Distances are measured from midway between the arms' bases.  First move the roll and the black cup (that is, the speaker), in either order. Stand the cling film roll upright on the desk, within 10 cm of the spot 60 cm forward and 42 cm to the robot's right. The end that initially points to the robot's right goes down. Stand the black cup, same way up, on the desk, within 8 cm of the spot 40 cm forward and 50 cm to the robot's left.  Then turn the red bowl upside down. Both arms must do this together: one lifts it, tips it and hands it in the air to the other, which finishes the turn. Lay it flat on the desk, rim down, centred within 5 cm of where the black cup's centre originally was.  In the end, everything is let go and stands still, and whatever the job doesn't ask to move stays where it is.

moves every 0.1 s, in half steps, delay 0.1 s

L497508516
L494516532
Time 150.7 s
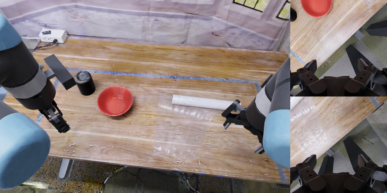C557 R570623299499600496569498428085 L445619310500600501566501425085

L489530565
L485544593
L479558628
L473570652
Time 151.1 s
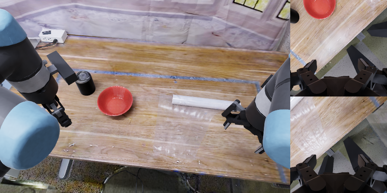C557 R570623299499600496569498428085 L444622317500600501566501425085

L470580671
L467586681
L465588685
L465590687
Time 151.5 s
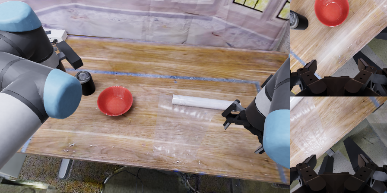C557 R570623299499600496569498428085 L441630336500600501566501425085

L465592687
L465592689
L465596687
L465600685
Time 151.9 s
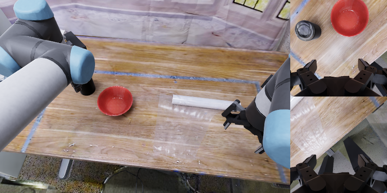C557 R570623299499600496569498428085 L438639356500600501566501425085

L468606669498500500500
L471612652
L478602618
L482590589
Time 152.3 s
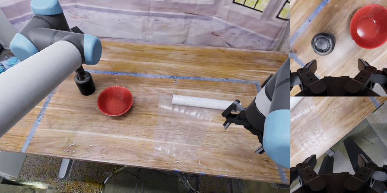C557 R570623299499600496569498428085 L434652380500600501566501425085

L488564555
L492542533
L495524516
L496514506
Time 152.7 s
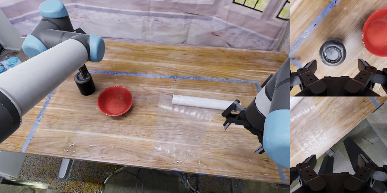C557 R570623299499600496569498428085 L432661388500600500566500425085

L498508502
L498506500
L498504500
hold
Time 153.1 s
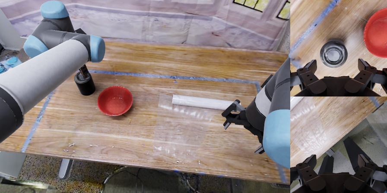C557 R570623299499600496569498428085 L432662389500600500566500425085

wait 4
L496514504
L495528508
L491544513
L491556515
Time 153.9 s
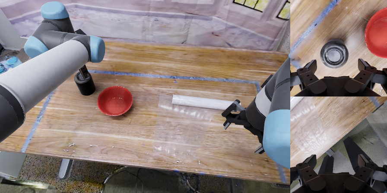C557 R570623299499600496569498428085 L432663389500600500566500425085

L493562511
L494562506
L496562502
L498560498
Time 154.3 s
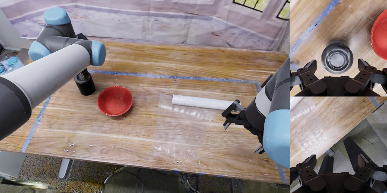C557 R570623299499600496569498428085 L431670391500600500566500425085

L498558496
L500556496
L500542496
L500530496
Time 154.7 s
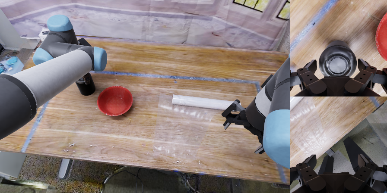C557 R570623299499600496569498428085 L431676391500600500566500425085

L500518496
L500512496
L500506496
L500504498
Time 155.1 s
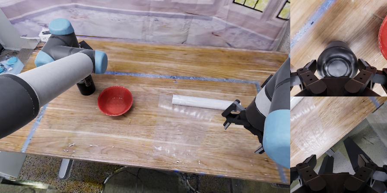C557 R570623299499600496569498428085 L431679391500600500566500425085

hold
hold
hold
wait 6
L500496502500500500460
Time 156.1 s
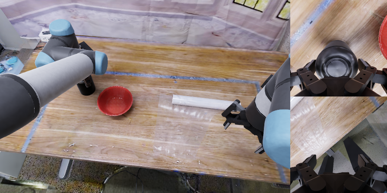C557 R570623299499600496569498428085 L430680391500600500566500425085

L500496502500500500460
L500498502500500500460
hold
L500500500500500500460
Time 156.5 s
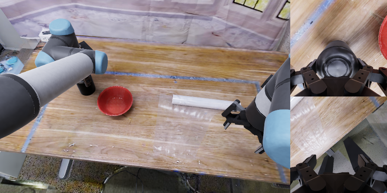C557 R570623299499600496569498428085 L431679391500600500566500425076

L500500500500500500460
L500500500500500500460
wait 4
L500484500
L500466500
L487434487
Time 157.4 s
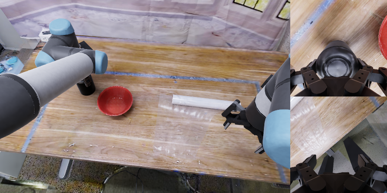C557 R570623299499600496569498428085 L431679391500600500566500425076

L476406472
L443414436
L413430402
L389456372
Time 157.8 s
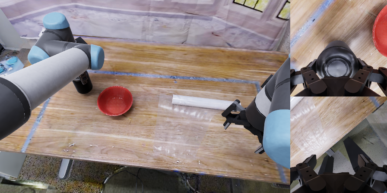C557 R570623299499600496569498428085 L429672389500600499566500425076

L373474353
L364486343
L362490337
L360494336
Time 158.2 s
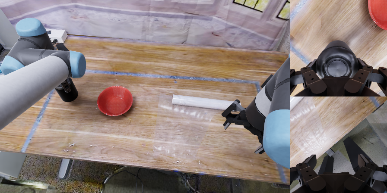C557 R570623299499600496569498428085 L413667372500600499566500425076

L360494336
L360498336
L362500335
L386528364
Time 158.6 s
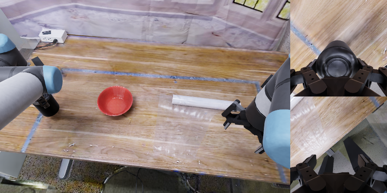C557 R570623299499600496569498428085 L396667352500600499566500425076

L410556390
L441566428
L465568456
L482558475
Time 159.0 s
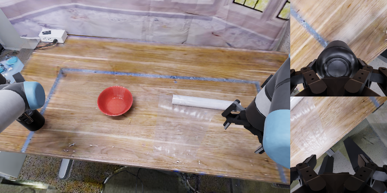C557 R570623299499600496569498428085 L385672339500600500566500425076

L491548487
L497534492
L498522494
L500514496
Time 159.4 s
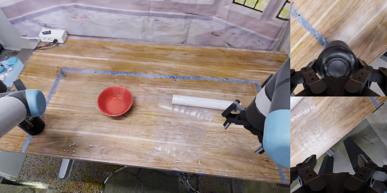C557 R570623299499600496569498428085 L383677337500600500566500425076

L500508496
L500506496
L500504496
L500504496
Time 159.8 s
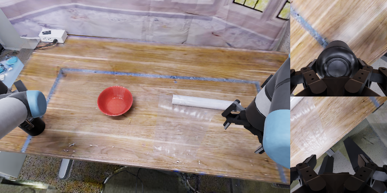C557 R570623299499600496569498428085 L383678337500600500566500425076

L500504496
hold
hold
hold
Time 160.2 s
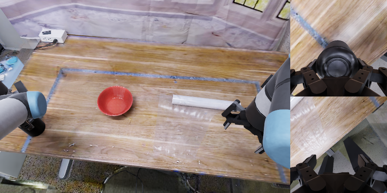C557 R570623299499600496569498428085 L383679336500600500566500425076

hold
hold
R501510514502506498500 L500498502500500500514
R502522530502512494500 L500498502500500500509
R504542560505522488500 L500498502500500500509
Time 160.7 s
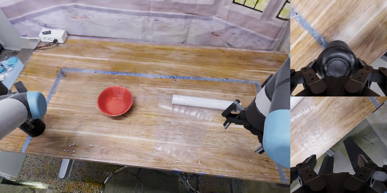C557 R570623299499600496568498427085 L383679336500600500566500425076

R506562586507532481500 L500498502500500500509
R508584616508544477500 L500498502500500500509
R510600640510552471500
R509610656512558469500 L500480500
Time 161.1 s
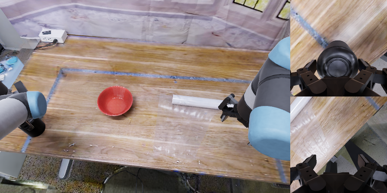C557 R571630308506600498559495419085 L383679336500600500566500425085

R510618664514562467500 L500460500
R510622668514564467500 L500420500
R510622672516566465500 L500386500
R510622674516566465500 L500380500
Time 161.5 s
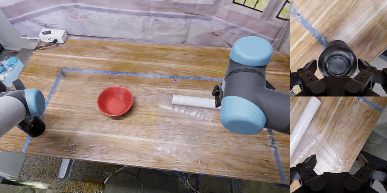C557 R572643327519598500536493407085 L383675336500600499566500425085

R510622674516566465500 L500384500
R510624672516562465500 L500414500
R508626670514560467500 L500442500
R507626656512548473500 L500466498
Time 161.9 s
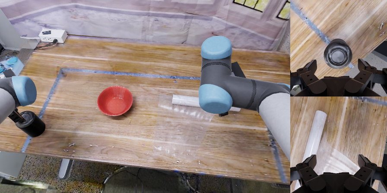C557 R574658347532595498508495400085 L383662336500600499566499425085

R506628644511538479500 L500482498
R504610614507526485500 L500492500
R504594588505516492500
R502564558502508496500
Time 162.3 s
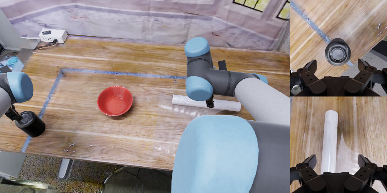C557 R575673364541591495491499400085 L383658336500600500566500425085

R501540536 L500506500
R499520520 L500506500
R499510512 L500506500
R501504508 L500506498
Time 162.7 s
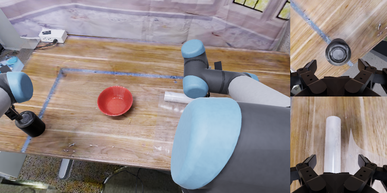C557 R575679369542591494488499401085 L383658337500600500566500425085

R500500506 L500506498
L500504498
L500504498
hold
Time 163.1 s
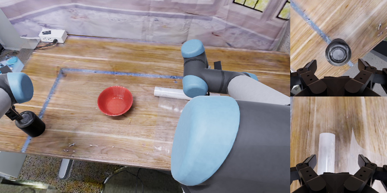C557 R575679370542591495488499401085 L383659337500600500566500425085

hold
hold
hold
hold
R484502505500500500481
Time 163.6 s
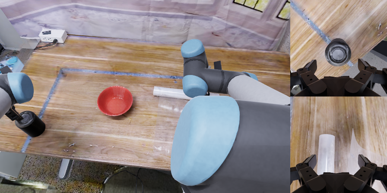C557 R575679370542591495488500401085 L383659336500600500566500425085

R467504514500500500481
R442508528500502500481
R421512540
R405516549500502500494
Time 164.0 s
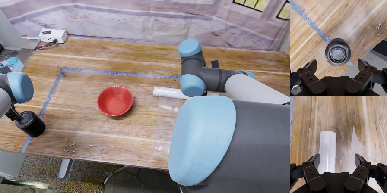C557 R573679371542591495488500401071 L383659336500600500566500425085

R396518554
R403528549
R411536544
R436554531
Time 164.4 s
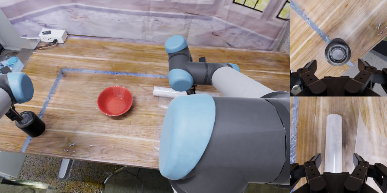C557 R560681378542591495488500401066 L383659336500600500566500425085

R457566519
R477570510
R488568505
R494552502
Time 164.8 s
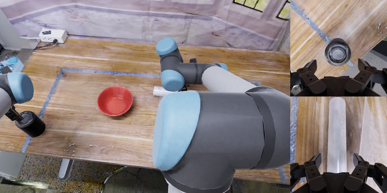C557 R554687381542591495488500401066 L383659336500600500566500425085

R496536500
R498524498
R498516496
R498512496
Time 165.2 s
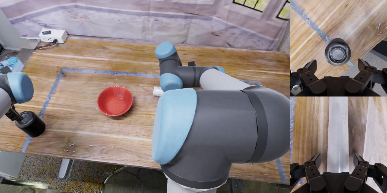C557 R554691381542591495488500401066 L383659336500600500566500425085

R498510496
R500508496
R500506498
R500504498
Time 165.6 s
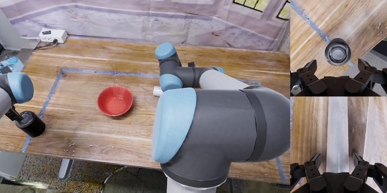C557 R554692381542591495487500401066 L383659336500600500566500425085

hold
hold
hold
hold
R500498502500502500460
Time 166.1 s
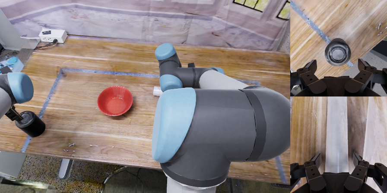C557 R554693381542591494487500401066 L383659336500600500566500425085

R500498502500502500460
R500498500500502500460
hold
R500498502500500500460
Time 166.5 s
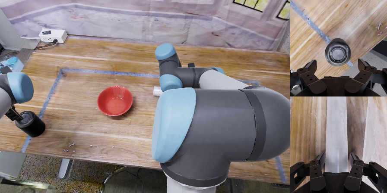C557 R554693381542591494487500401047 L383659336500600500566500425085

R500498502500500500460
R500498502502500500460
R500498502502500500460
hold
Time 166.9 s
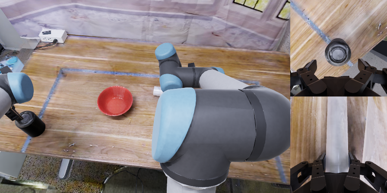C557 R554693381542591494487500401042 L383659336500600500566500425085

hold
hold
hold
R500482498502502502490
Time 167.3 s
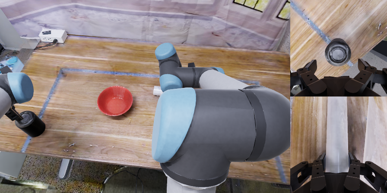C557 R554693381542591495487500401042 L383659336500600500566500425085

R500466498504504506490
R506424498511510519490
R512388497520516531490
R541378491529524548490
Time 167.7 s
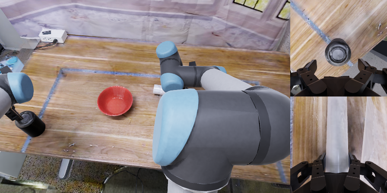C557 R553689381539592496485502401042 L383659336500600500566500425085

R571376485540530559490
R601394479547536569490
R623410475551540575490
R636422472554542578490
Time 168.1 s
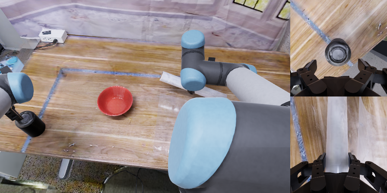C557 R559677380521598504474510404042 L383659336500600500566500425085

R642430472554542578490
R646434470554542580490
R648434469554542580490
R650434469556542580490
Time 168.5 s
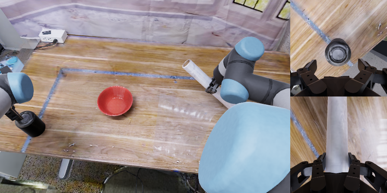C557 R577668376488595527450518415042 L383659336500600500566500425085

R652434469556542578490
R652434469556542578490
R654434469556542578490
R646436472551540575490
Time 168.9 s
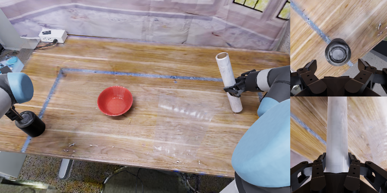C557 R592661373467581548433516428042 L383659336500600500566500425085

R636440472549538571490
R617452476540532559490
R599460479534528550490
R569474485523518534490
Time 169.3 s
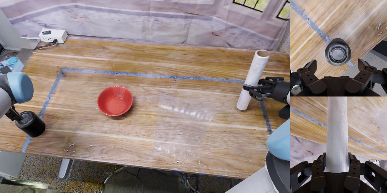C557 R611653370455554571418506444042 L383659336500600500566500425085

R543484489514512523490
R526492494507506514490
R514498497505504508490
R506500498
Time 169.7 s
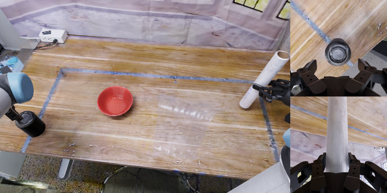C557 R617650368454543578414501449042 L383659336500600500566500425085

R504502498
hold
hold
hold
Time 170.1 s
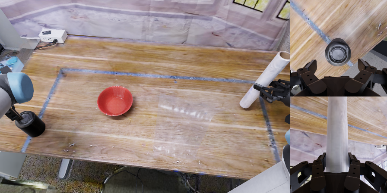C557 R618650368454542579413500450042 L383659336500600500566500425085

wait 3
R500512502
R500526502
R500536502
R500542500
R498538500
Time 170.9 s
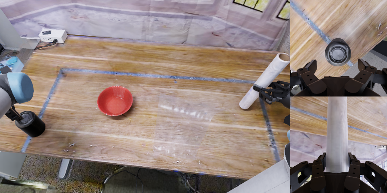C557 R618653368455542579413500450042 L383659336500600500566500425085

R498534500
R498524500498500500524
R498516500498500500524
R498510500498500500524
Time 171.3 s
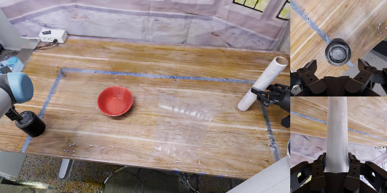C557 R618657368455542579413500450042 L383659336500600500566500425085

R498506500500500500524
R498504502500498500520
R498502502500498500505
hold
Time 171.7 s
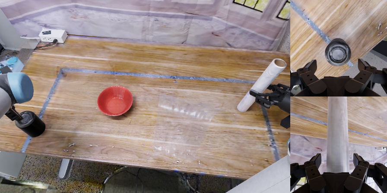C557 R618658368455542578413500450066 L383659336500600500566500425085

hold
hold
hold
hold
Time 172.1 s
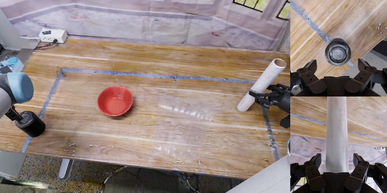C557 R618658368454542578414499449066 L383659336500600500566500425085

hold
hold
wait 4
R509492485 L510500505498498498460
R516484471 L519500513498496496460
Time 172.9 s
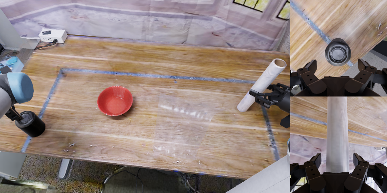C557 R618658368454542578414499449066 L383659336500600500566500425085

R536466437 L542502525495492492460
R552452408 L563504538491488489490
R545432374500500498479 L588506554489482485464
R533418351502500498479 L609508566485478481478
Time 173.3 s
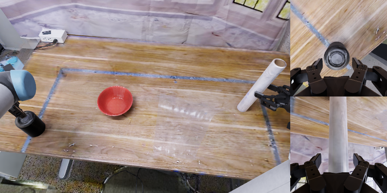C557 R622654363454542578414500449066 L387659339503600498568497427055

R472420362504500496479 L626508577484474477492
R411428380506500496490 L636510585482472475495
R357440408506500494493 L642510586482472475500
R321452433506498494500 L647512588480472473500
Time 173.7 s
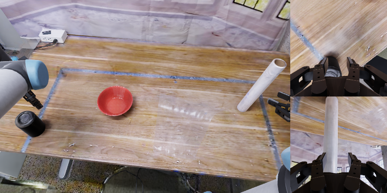C557 R623646348454542578414501449045 L399659346510599494574488434040

R300458452507498491500 L647516588480472473500
R289462467509498489500 L647520590480470473500
R284462481511496487500 L647528588480470473500
R283462491513496487500 L645536588480470475500
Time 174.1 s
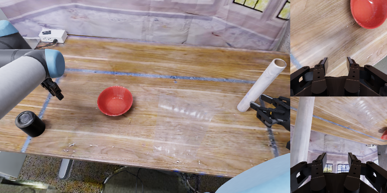C557 R599639340456541580414506449045 L418661358524596488580474446040

R282460506515496485500 L640552584482472475500
R283458516515496483500 L634564581482474477500
R283456525517494481500 L619572572484478479500
R284454533519494481500 L605574563487480481500
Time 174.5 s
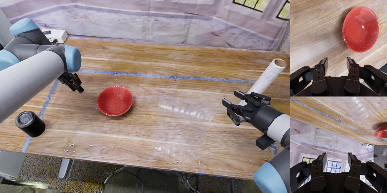C557 R576635341457540581416514448045 L433665367534593485582463456040

R294456537519494481500 L582564550489484485500
R302458538519496481500 L563554540491488489500
R338466534517496485500 L542538525493492492500
R370470527513498487500 L527526516496496496500
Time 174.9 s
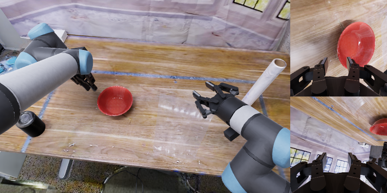C557 R551629345458538582419525447045 L444672374542589483582455465040

R413480518510498493500 L515516509
R447488512506500496500 L508510505
R472494506 L506506504
R486498503 L504506502
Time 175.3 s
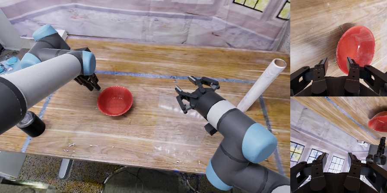C557 R536626348459536584421531448045 L447675376544588482582453467040

R494500502 L502504502
L502504500
hold
hold
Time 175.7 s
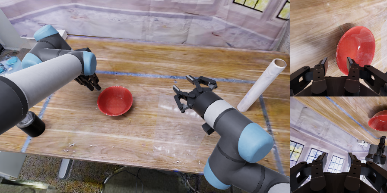C557 R535626349459535584421532448045 L448676376544588482582453467040

hold
hold
L508516495500500500490
L515534491500500500490
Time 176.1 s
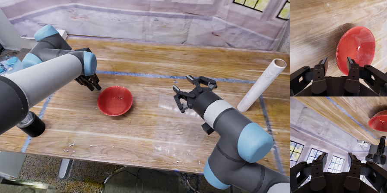C557 R535626349459535584421532448045 L448676376544588482582453467040

L527558484500500500490
L537576481
L537576481
L533572482
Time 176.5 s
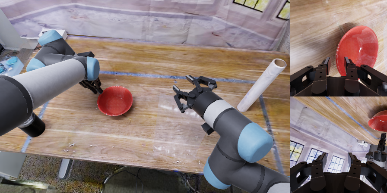C557 R535626349459535584421532448045 L450680375544588483582453467030

L523552486
L515534489
L508520493
L504510496
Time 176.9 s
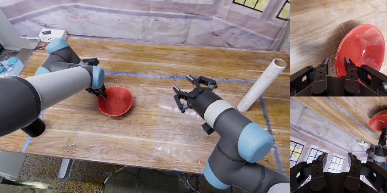C557 R535626349459536584421532448045 L454688373544588483582453467030

L502506496
L500504496
L500504496
hold
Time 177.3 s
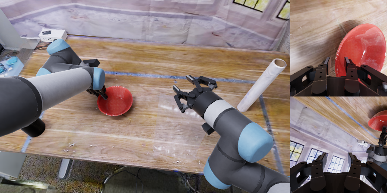C557 R535626349459536584421532448045 L454689373544588482582453467030

hold
hold
hold
hold
L500498502500500500470
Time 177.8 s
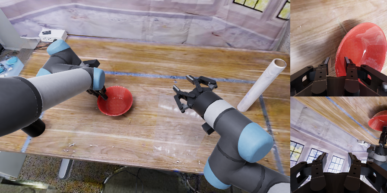C557 R535626349459535584421532448045 L454689373544588482582453467030

L500498502500500500470
L500498502500500500470
hold
L500498502500500500479
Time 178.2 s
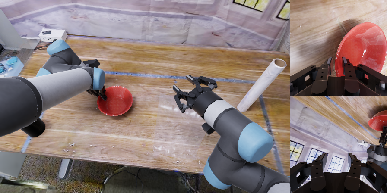C557 R535626349459535584421532448045 L454689373544588482582453467014

L500498502500500500493
L500500500500500500494
L500500500500500500494
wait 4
R494500502 L500484500504500500494
R488500503 L500466500
R478500506502498498500 L502426502518500501494
R473500510 L504388502532500500494
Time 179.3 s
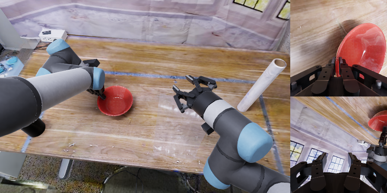C557 R535626349459535584421532448045 L454688373544588482582453467007

R461500513504498496500 L512368503554500500494
R451500518 L518358505574500501494
R439500522506498496500 L524364504588500500494
R428498525506498496500 L528370504598500501494
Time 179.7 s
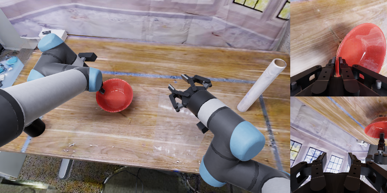C557 R530626350459535584422534448045 L455675374543590500582460459007

R418498528506498494500 L530378504602498501494
R410498530506498494500 L530382502604498499494
R408500531506498494500 L530384500606498498494
R408500531506498494500 L530384500606500498494
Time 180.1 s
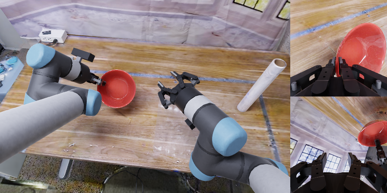C557 R522626353459534585423536448045 L458662375543585531582478448007

R414500528506498494500 L530384498606500498494
R422500526506498494500 L530382498606500500494
R433500523506498496500 L528388496600500499494
R445500520 L526396494594500499494
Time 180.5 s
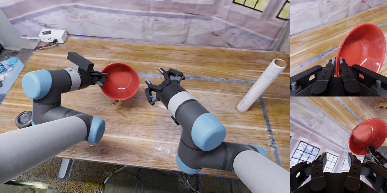C557 R511626356460533585424540448045 L463648376543560568582505443007

R455500515 L522416494578500500494
R461500513502500498500 L518432493564500499494
R473500510 L512454493544500501494
R482500507 L506472494526500500494
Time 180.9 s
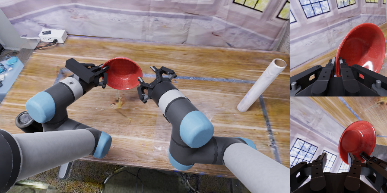C557 R506626358460533585425541449045 L465638376543535583582523448007

R488500505 L504486496514500499494
R494502504 L502494496506500500494
R496502502
hold
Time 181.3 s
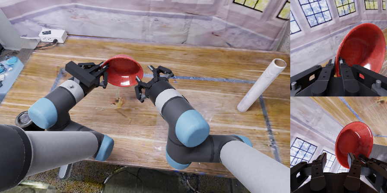C557 R503626359460533586425542449045 L466635375543526586582528451007

hold
hold
hold
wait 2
R497502512502498500487
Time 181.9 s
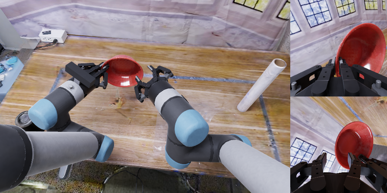C557 R503626359460533586425542449045 L466635375543526586582528451007

R492506527502498500487
R482514551504496500487
R471522570
R466526579
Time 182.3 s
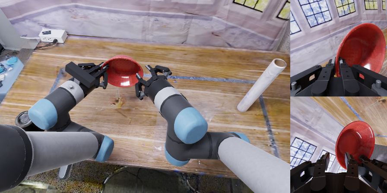C557 R503626361460532586425542449033 L466635375543526586582528451007

R464528581
R467526571
R472522558
R481516539500500500468
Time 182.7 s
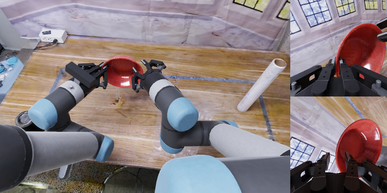C557 R499629370458531585426543448032 L466635375543526586582528450007

R488510525500500500468
R493506513500500500468
R496502506
R498500502500500500482
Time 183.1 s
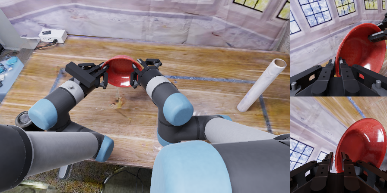C557 R496631375458531585426543448012 L466635375543526586582528451007

R498500500500500500494
R500500498500500500494
R500500498500500500494
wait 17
L502498500502500500524
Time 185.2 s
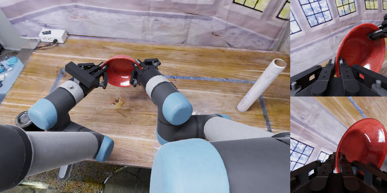C557 R496631376459531586426543449006 L466635375543526587582528451007

L502498500502500500524
L502498500502500500524
L502498500500500500524
R502500496 L502500500500500500518
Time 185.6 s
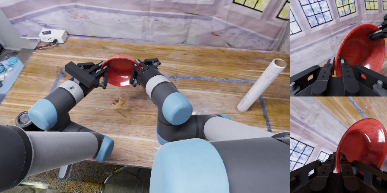C557 R496631376459531586426543449006 L466634375543525587582529451019

hold
hold
hold
hold
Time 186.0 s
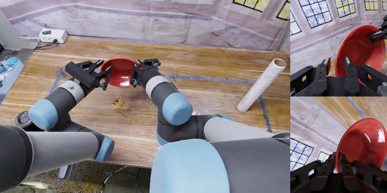C557 R496631375458531585426543448006 L467634375543525587582529451030

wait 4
L491496485
L484490467
L461478429
L442466394498500500500
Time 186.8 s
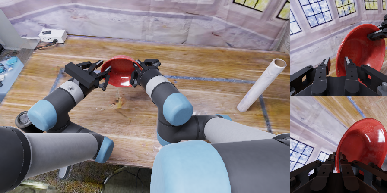C557 R496631375458531585426543448006 L466634374543525587582529451030

R478506508506496494494 L411450370488500507540
R459512515511492487494 L386436358479502512540
R426522525521484478494 L362424359467502518540
R398530535530478470494 L344418363458502523540
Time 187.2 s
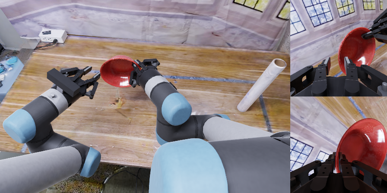C557 R495632376458531585428546448006 L456628360542530586582528450035

R365542546539472461494 L340416371454502523540
R339550554549466452494 L341418377452502524531
R320556559554464448494 L366428395459502521518
R306560562558460444494 L389438412465502517515
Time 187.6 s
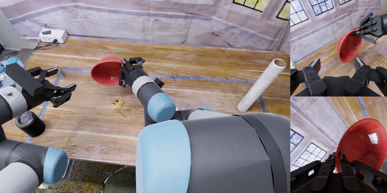C557 R480636381453525585441563449006 L438619346539549578578527444073

R300562562558460444494 L425456437477502512510
R296564563560460442494 L453472461486500507500
R296564563560458442494 L474482478492500503500
R296564563560458442494 L487490491
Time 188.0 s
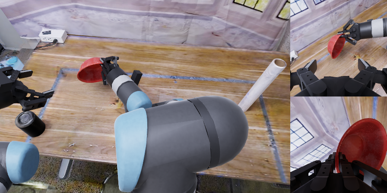C557 R457643389444517581467585459006 L428613338536560572577525441085

R310560558556462446494 L494494496
R323556553553464450494 L498496498
R349550543543470457494
R372542535535474463494
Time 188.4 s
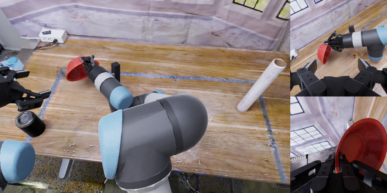C557 R435649396435512575493597478006 L426612337536561571577524440085

R410532525524482474494
R441522514515488485494
R466514506509494491494
R482510501504496496494
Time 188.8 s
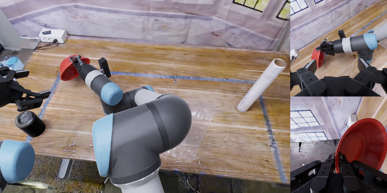C557 R423653400430512570507599490006 L426612337536561571577524440085

R488508501
R492506499
R494506498
R496504498
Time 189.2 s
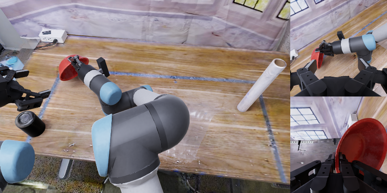C557 R422653400429512570508599491006 L426612337536560571577524441085

hold
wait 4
R500510504
R496522506500502498494
R495532508
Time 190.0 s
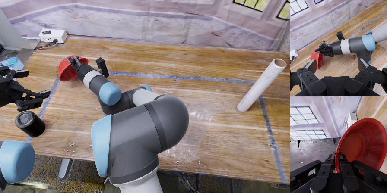C557 R421654400429512569508599491006 L427612337536560571577524441085

R493538511500502496494
R495536508
R496532506
R506524498498500494514
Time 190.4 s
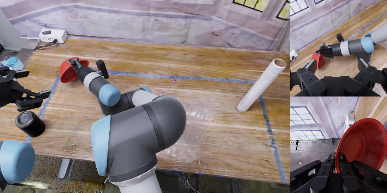C557 R420658401430513570509599491006 L427612337536560571577524441085

R513518489496500494509
R523516478493500490513
R530516472491500491513
R538520467489500487510
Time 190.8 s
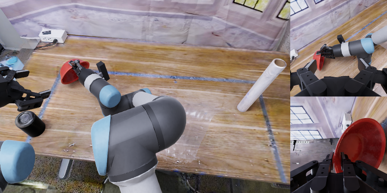C557 R421661400430516570512599489016 L427612337536560571577524441085

R541522463487500487509
R545526461485500485513
R547532459483500483513
R547538459483500483516
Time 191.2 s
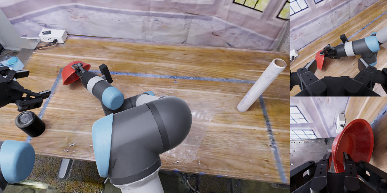C557 R425664396431523568517597484025 L427612337536561571577524440085

R547540459481500481516
R543544463481502481520
R540546465481502481519
R536550471481502481522
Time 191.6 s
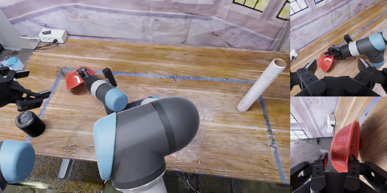C557 R430669391433533566524594477040 L427612337536561571577524440085

R530550476483500481521
R525552482483500483519
R521552486485500483519
R517550491485500485513
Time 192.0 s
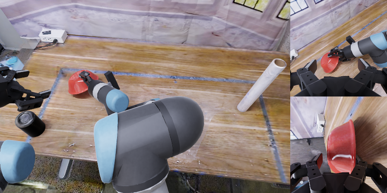C557 R434676387436543563531590470061 L427612337536561571577524440085

R514550493485502485512
R512546495487502487505
R510544495489502489500
R508532495491500491500
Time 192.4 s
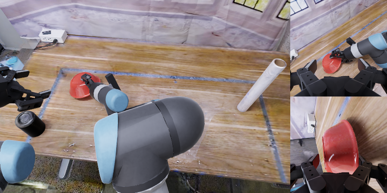C557 R435682386439551560536586464074 L427612337536561571577524440085

R506522496496500494500
R504514496
R504510498
R504508498
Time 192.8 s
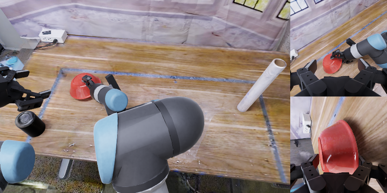C557 R436685386440554559538584462074 L427612337536561571577524440085

R502506498
R502506498
R502504498
hold
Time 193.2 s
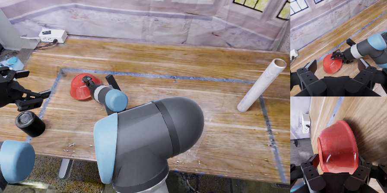C557 R436685386440554559539584462074 L427612337536561571577524440085

hold
hold
hold
R508498493
R517498485
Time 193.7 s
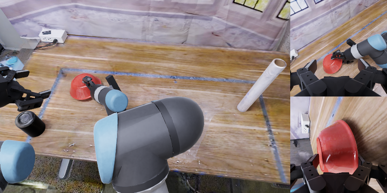C557 R436686386441555559539584462074 L427612337536561571577524440085

R526498474
R534494470
R538490465500500500511
R540486465500500500511
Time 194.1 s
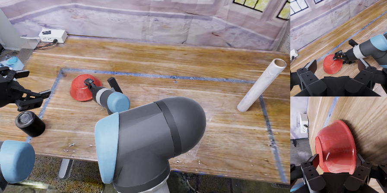C557 R438687383441555559539583461074 L427612337536561571577524440085

R545464459500500502511
R551444454502500502511
R560412444
R570388435
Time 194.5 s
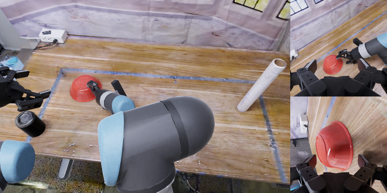C557 R444684378441555558539583461085 L427612337536561571577524440085

R564390439
R558400446
R541428463
R527452478
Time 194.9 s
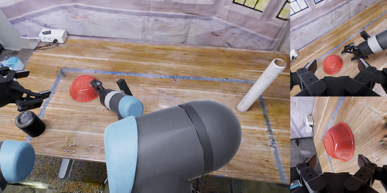C557 R451673370441555559539584461085 L427612337536561571577524440085

R515470489
R508482495
R504488500
R502490500
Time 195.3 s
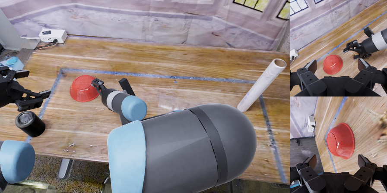C557 R453669368440555559539584461085 L427612337536561571577524440085

R502492502
R500494502
hold
hold
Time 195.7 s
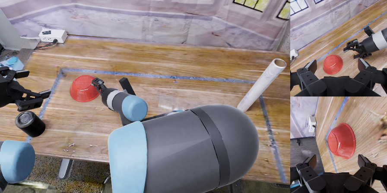C557 R454668368440554559538584462085 L427612337536561571577524440085

hold
hold
hold
hold
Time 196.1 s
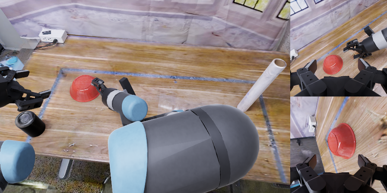C557 R454668368440554559538584462085 L427612337536561571577524440085

hold
hold
hold
hold
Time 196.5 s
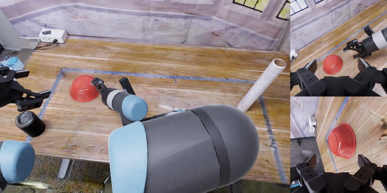C557 R454668368440554559538584462085 L427612337536561571577524440085

hold
hold
hold
hold
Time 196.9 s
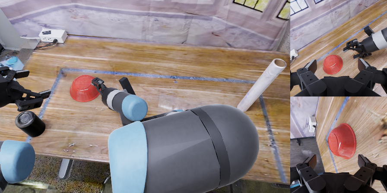C557 R454668368440554559538584462085 L427612337536561571577524440085

done
